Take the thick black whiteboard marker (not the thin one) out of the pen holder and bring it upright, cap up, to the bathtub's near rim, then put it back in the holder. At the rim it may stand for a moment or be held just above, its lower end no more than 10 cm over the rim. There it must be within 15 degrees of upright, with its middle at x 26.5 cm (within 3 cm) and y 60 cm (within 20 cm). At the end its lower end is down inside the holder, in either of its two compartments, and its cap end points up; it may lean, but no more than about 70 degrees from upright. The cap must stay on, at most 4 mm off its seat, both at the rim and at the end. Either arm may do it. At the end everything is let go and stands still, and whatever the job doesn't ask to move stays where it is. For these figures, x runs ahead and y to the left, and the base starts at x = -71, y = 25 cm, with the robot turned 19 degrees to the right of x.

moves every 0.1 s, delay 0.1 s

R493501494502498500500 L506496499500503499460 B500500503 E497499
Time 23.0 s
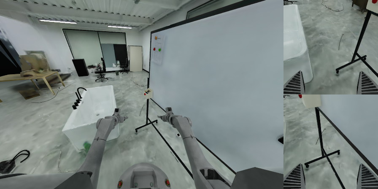C530 R560663410501563577600499500119e552607261 L444666407499565576600499502119e436606261 E500530

R486501487503497501500 L513490498500506499460
R478503478505495501500 L520485497500509498460
R474503473506493501500 L524482497501511497465
R476505473505493501500 L521483498501510498473
R476504473505494501500 L521482497500510498493
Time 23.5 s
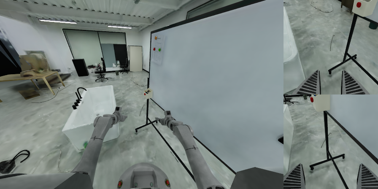C530 R551663401493557582600500508119e553609249 L453659407512564576599496487038e432605262 E500530

R473502472506494502500 L524480497500511498500
R472503471506493502500 L523478498501511498500
R473502470506493501500 L524479498501511497500
R473500470506493501500 L524479497501511497500
R473499471506493501500 L523478497501512498500
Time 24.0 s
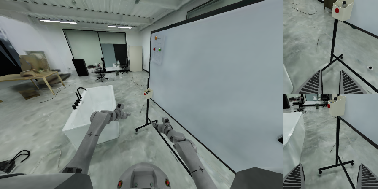C530 R538662388482547587598501519119e555608232 L465650406530562572594491468038e425602265 E500530

R474498471506493501500 L523478497501512498500
R474496471506493501500 L522477498501511498500
R474495472506494501500 L523477498501511498500
R476493474506494501500 L520478498501511498500
R480493478505494501500 L516482499500509498500
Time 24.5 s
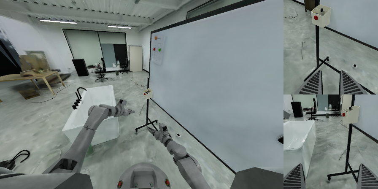C530 R526659375472536589595501530119e558605219 L477639405546560565586488450038e419597270 E500530

R484494482504495500500 L512485500500507499500
R487495485503496500500 L511487500501505499500
R489495488502497500500 L509491499500504499500
R493497493 L506495498500503499500
R490493491502497500500 L508491499500504499500
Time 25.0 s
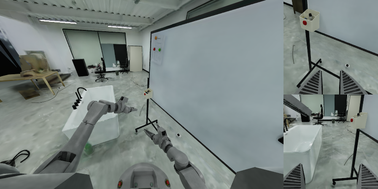C530 R521657369467532589594500535119e560604213 L482634405552559562581487443038e416594275 E500530

R486488487504496501500 L512488498500506498500
R490492489503497501500 L509490499500505499500
R496498495 L502495501
R498500498 L501498500
R498500499
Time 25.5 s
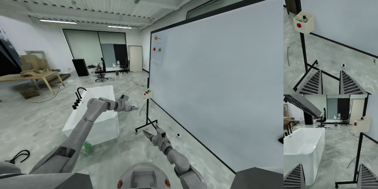C530 R518654366464529589593500538119e561602211 L485631405556558558578487438038e414591277 E500530

R498500499 L502500499
R498499499 L502500499
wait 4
B505500499
B510500498
B515500497
B518501497
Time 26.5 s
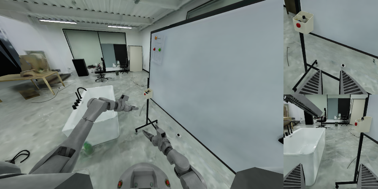C530 R517654366463529588592500538119e561602211 L485631405557558558577486438038e414591278 E500530

B520501497
B521501497
B522501497
B522501496
B522501496
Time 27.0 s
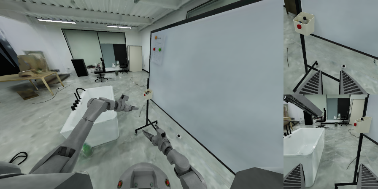C530 R517654366463529588592500538119e561602210 L485631405557558558577486438038e414591277 E500530

B522502496
B522502496
B522502497
B522502497
B521502497
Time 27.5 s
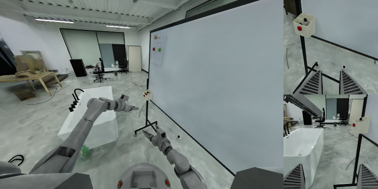C530 R517654366463529588592500538119e561602210 L485631405557558558577486438038e414591277 E500530

B521502496
B521502496
B521502496
B522502497
B522502497
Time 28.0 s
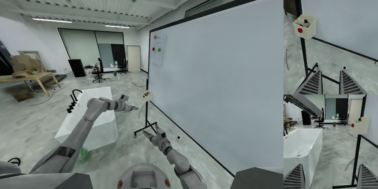C530 R517654366463529588592500538119e561602210 L485631405557558558577486438038e414591277 E500530

B522502497
B522502496
B522502496
B522502496
B522502497
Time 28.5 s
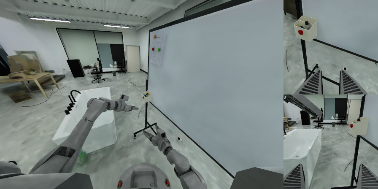C530 R517654366463529588592500538119e561602210 L485631405557558558577486438038e414591277 E500530

B522502497
B521502497
B521502496
B521502496
B522502496
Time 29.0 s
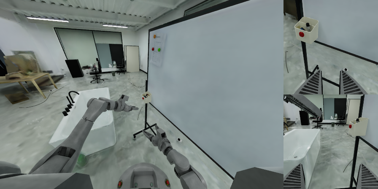C530 R517654366463529588592500538119e561602210 L485631405557558558577486438038e414591277 E500530

B522502497
B522502497
B522502497
B522502496
B522502496
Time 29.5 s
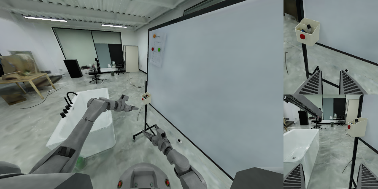C530 R517654366463529588592500538119e561602210 L485631405557558558577486438038e414591277 E500530

B522502496
B521502496
B521502497
B521502497
B521502496
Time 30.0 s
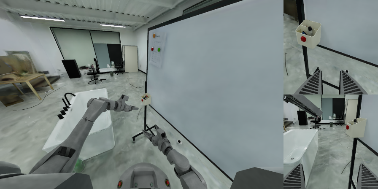C530 R517654366463529588592500538119e561602210 L485631405557558558577486438038e414591277 E500530

B522501496
B522501496
B522501497
B522501497
B522501497
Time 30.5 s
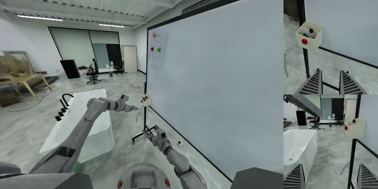C530 R517654366463529588592500538119e561602210 L485631405557558558577486438038e414591277 E500530

B522501496
B522501496
B522501496
B521500496
B521500497
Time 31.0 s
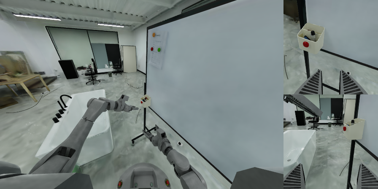C530 R517654366463529588592500538119e561602210 L485631405557558558577486438038e414591277 E500530

B521500497
B522500497
B522500496
B522499496
B522499496
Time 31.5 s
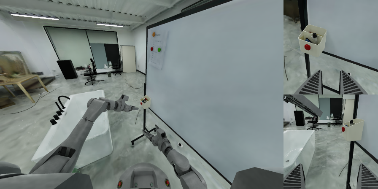C530 R517654366463529588592500538119e561602210 L485631405557558558577486438038e414591277 E500530

B522499497
B522499497
B522499497
B522499496
B522499496
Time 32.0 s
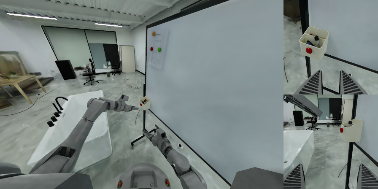C530 R517654366463529588592500538119e561602210 L485631405557558558577486438038e414591277 E500530

B522499496
B522499496
B522499497
B522498497
B522498497
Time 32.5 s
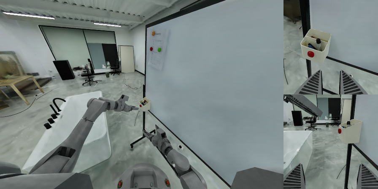C530 R517654366463529588592500538119e561602210 L485631405557558558577486438038e414591277 E500530

B522498496
B522499496
B522499496
B522499496
B522499497
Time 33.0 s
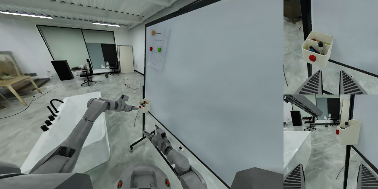C530 R517654366463529588592500538119e561602210 L485631405557558558577486438038e414591277 E500530

B522499497
B522499496
B522499496
B522499496
B522499496
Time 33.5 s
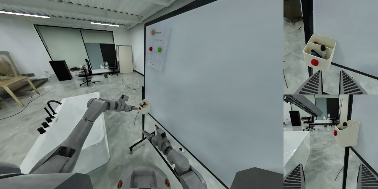C530 R517654366463529588592500538119e561602210 L485631405557558558577486438038e414591277 E500530

B522499497
B521499497
B521499497
B522498496
B522498496
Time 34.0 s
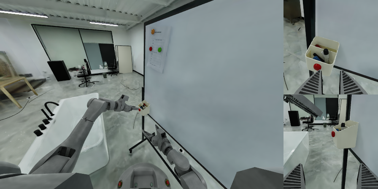C530 R517654366463529588592500538119e561602210 L485631405557558558577486438038e414591277 E500530

B522498496
B522499496
B522499497
B522499497
B522499497
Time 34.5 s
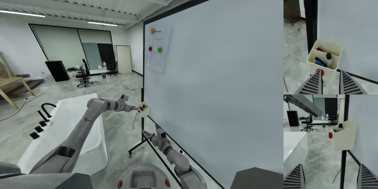C530 R517654366463529588592500538119e561602210 L485631405557558558577486438038e414591277 E500530

B522499496
B522499496
B522499496
B517499497
B512498498
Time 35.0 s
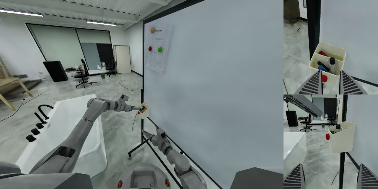C530 R517654366463529588592500538119e561602210 L485631405557558558577486438038e414591276 E500530

B507498499
hold
hold
hold
L503502502500500499500e502500501
L510507508499502498500e505497510
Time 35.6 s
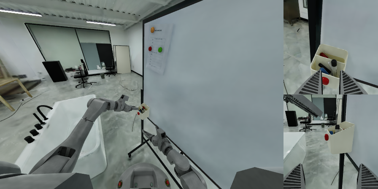C530 R517654366463529588592500538119e561602210 L485631405557558558577486438038e414591278 E500530

L518513515497505496500e508492522
L522515519496506496500e511487530
L520514520496506497500e512484531
L516510517497505498500e510485527
L508504513499503499500e507489518
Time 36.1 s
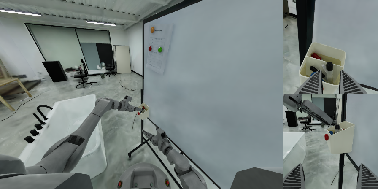C530 R517654366463529588592500538119e561602210 L495639411565558548570477432038e418587288 E500530

L503500507e503495507
L500500503
hold
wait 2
L504504504
L508507506
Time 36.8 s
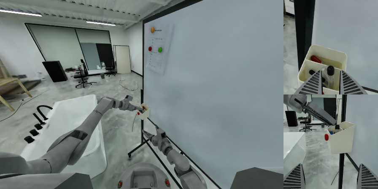C530 R517654366463529588592500538119e561602210 L497640414567558547569477431038e420584292 E500530

L509506507
L504503505
L503503505
L503504505
L504503504
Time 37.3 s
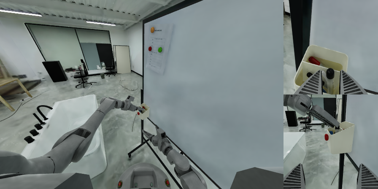C530 R517654366463529588592500538119e561602210 L500643416567558547568476431038e422584294 E500530

L503503504
L503503504
L502503504
L502503504
L501502503500500500495
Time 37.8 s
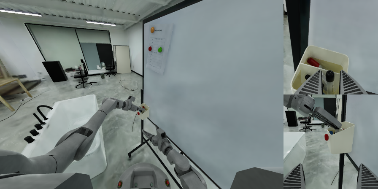C530 R517654366463529588592500538119e561602210 L502644417567558547568476431038e424583295 E500530

L500501502500500500495
L499500501500500500490
L500500500500500500490
L500500500500500500490
L500500500500500500490
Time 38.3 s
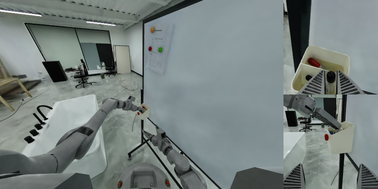C530 R517654366463529588592500538119e561602210 L502644418567558547568476431022e424583296 E500530

L500500500500500500490
L500500500500500500491
L500500500500500500495
L500500500500500500495
L500500500500500500495
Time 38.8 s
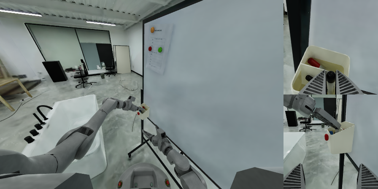C530 R517654366463529588592500538119e561602210 L502644418567558547568476431019e424583296 E500530

L500500500500500500505
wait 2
L498491502
L497482504
L496470506
L494461509
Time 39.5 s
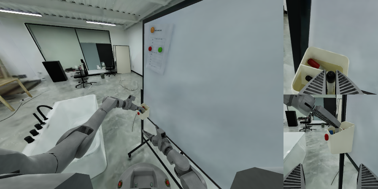C530 R517654366463529588592500538119e561602210 L501639418567558546568476431019e423581297 E500530

L494459509
L495460508
L491458505
L486457502
L479461495
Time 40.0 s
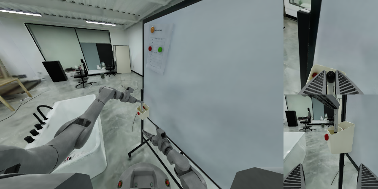C530 R517654366463529588592500538119e561602210 L497620421567558547568477431019e419575300 E500530

L474466489
L476476487
L481484488
L490493492
L497499496
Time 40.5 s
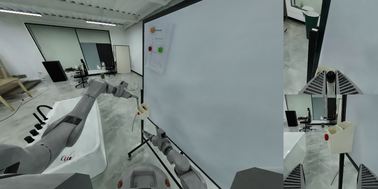C530 R517654366463529588592500538119e561602210 L487609417567558547569477431019e413572299 E500530

L501500498
L501500498
L501500498
L501500498
hold
hold
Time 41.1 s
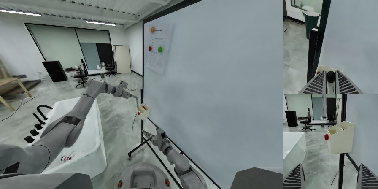C530 R517654366463529588592500538119e561602210 L487609417567558547568477431019e412572298 E500530

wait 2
L497503502500498500500e500503497
L487513510501495499500e500510492
L471529521503490498500e500518485
L454547528503485497500e500526477
L436564527502480497500e501532469
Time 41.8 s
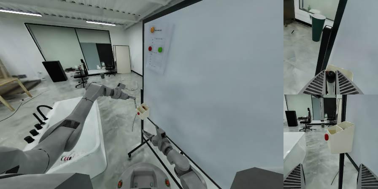C530 R517654366463529588592500538119e561602210 L478615422563555555575477438019e412576294 E500530

L417580520502475498500e501535461
L397596507501470499500e501537453
L380609486499467500500e501535447
L427572482498480501500e502521466
L420574466498479502500e502518464
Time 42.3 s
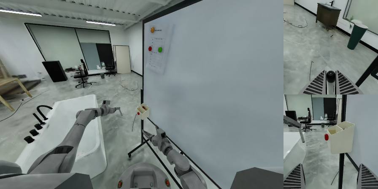C530 R517654366463529588592500538119e561602210 L427658424529553580595476481019e413592273 E500530

L381587446498470505500e502520452
L413572450496478504500e502514464
L420567435495480505500e503512464
L390569412496472508500e503511456
L424556428495480506500e502508467
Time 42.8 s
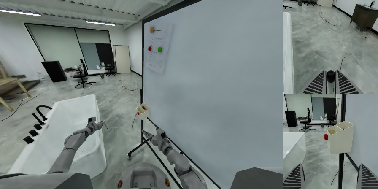C530 R517654366463529588592500538119e561602210 L382686400493556583597484520019e414598257 E500530

L438545425495484505500e503505469
L423538414496480507500e502504467
L427540406495481508500e502503467
L461524439496489505500e502502479
L484509474498495502500e501501491
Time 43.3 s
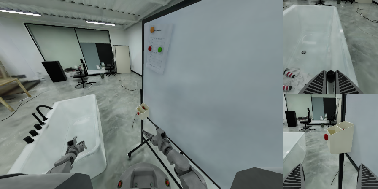C530 R517654366463529588592500538119e561602210 L347707358461559570586497550019e415601242 E500530

L497501495
L499498500
hold
hold
hold
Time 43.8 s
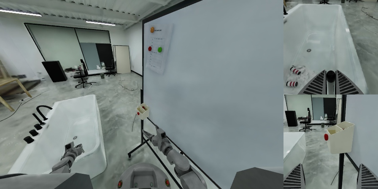C530 R517654366463529588592500538119e561602210 L345708354459560569585498553019e415601240 E500530

hold
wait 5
L505495509501502501500e499500502
L520479533504508501500e498499505
L543457564507516501500e497498509
L567435588509524501500e496497514
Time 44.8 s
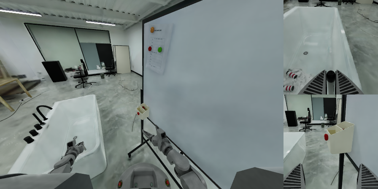C530 R517654366463529588592500538119e561602210 L353701367466556576590496544019e415601241 E500530

L593417597511530503500e495496517
L561445560507519502500e496497511
L574439554507520503500e496497513
L615417560509530504500e495496516
L586434543508523503500e496497513
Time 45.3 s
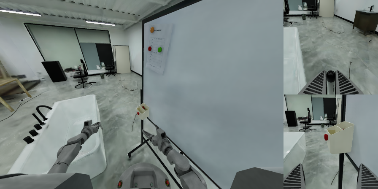C530 R517654366463529588592500538119e561602210 L398665405503542591600496499019e413599247 E500530

L587435528507522504500e496496513
L627422518508531506500e495495516
L593439512507523504500e497496513
L583446497506521505500e496496512
L610441482506527506500e496495514
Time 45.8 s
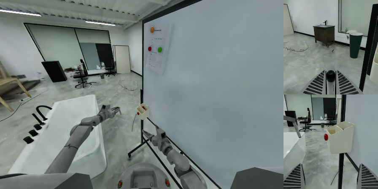C530 R517654366463529588592500538119e561602210 L444635415536533587592504460019e411598254 E500530

L621433470507529506500e496494515
L593448465506523506500e496495513
L567464468505518505500e497496509
L539481479503511504500e498497506
L514494492501504502500e499498503
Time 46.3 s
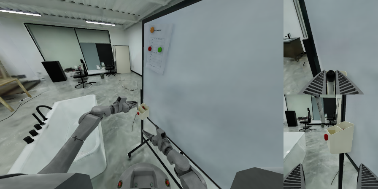C530 R517654366463529588592500538119e561602210 L488612403564529571571515431019e410596259 E500530

L502500498
L500502500
L500502500
L500502500
L500502500
L500502500
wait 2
L508504505499500501500
L516507510
L517516513499499501500
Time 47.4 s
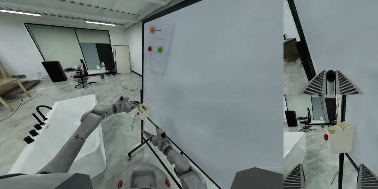C530 R517654366463529588592500538119e561602210 L494613403565531569568516429019e411596261 E500530

L515525513
L512522510
L507524508
L504527506
L503528504
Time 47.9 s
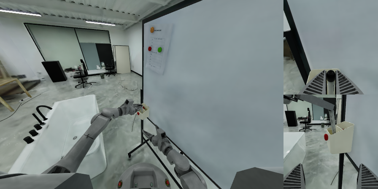C530 R517654366463529588592500538119e561602210 L499625407564532569569515429019e415597265 E500530

L502515503
L501512502
L501513503
L501514502
L501511502
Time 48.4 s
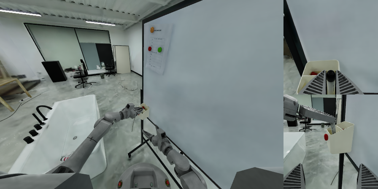C530 R517654366463529588592500538119e561602210 L500635407564533569569515429019e417598266 E500530

L501507502
L501505502
L501504502
L501504502
L500503502
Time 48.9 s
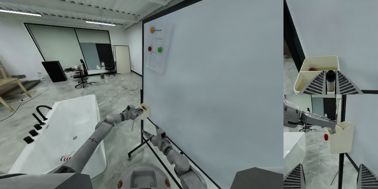C530 R517654366463529588592500538119e561602210 L500639408564532569569515429019e418599266 E500530

L500503502
L501504502
L501502502
hold
hold
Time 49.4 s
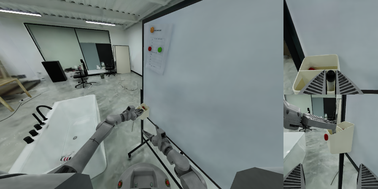C530 R517654366463529588592500538119e561602210 L500640408564532569569515429019e419599267 E500530

hold
hold
L500501500500500501530
L500501500500500501530
L500500500500500500519
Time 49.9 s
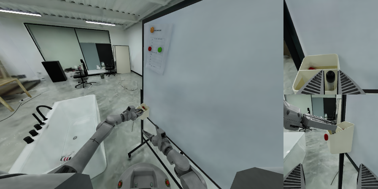C530 R517654366463529588592500538119e561602210 L500641408564532569569516429044e419599267 E500530

hold
hold
hold
hold
L494492495
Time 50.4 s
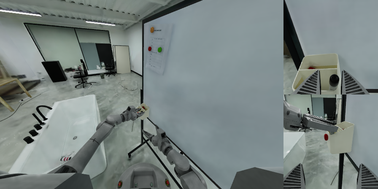C530 R517654366463529588592500538119e561602210 L500641408564532570569516429046e418599266 E500530

L489486489
L482481480
L479477473
L482480475
L488487479
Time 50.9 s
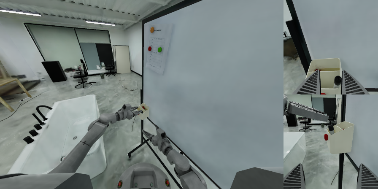C530 R517654366463529588592500538119e561602210 L492630402564531570569517430046e413598259 E500530

L494495487
L499500494
L501502497
L501501498
L501501498
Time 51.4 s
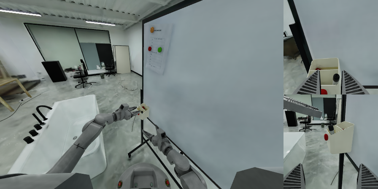C530 R517654366463529588592500538119e561602210 L490628398564532570569517429046e410597255 E500530

L501501498
hold
hold
hold
hold
hold
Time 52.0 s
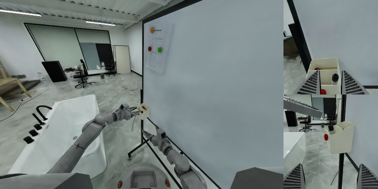C530 R517654366463529588592500538119e561602210 L490628398564532570569516429046e410597255 E500530

hold
hold
hold
hold
hold
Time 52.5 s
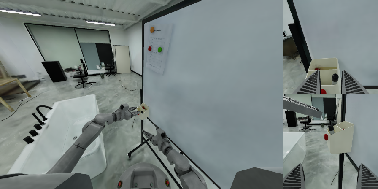C530 R517654366463529588592500538119e561602210 L490628398564532570569516429046e410597255 E500530

hold
hold
hold
hold
hold
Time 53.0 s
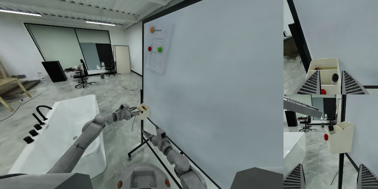C530 R517654366463529588592500538119e561602210 L490628398564532570569516429046e410597255 E500530

done
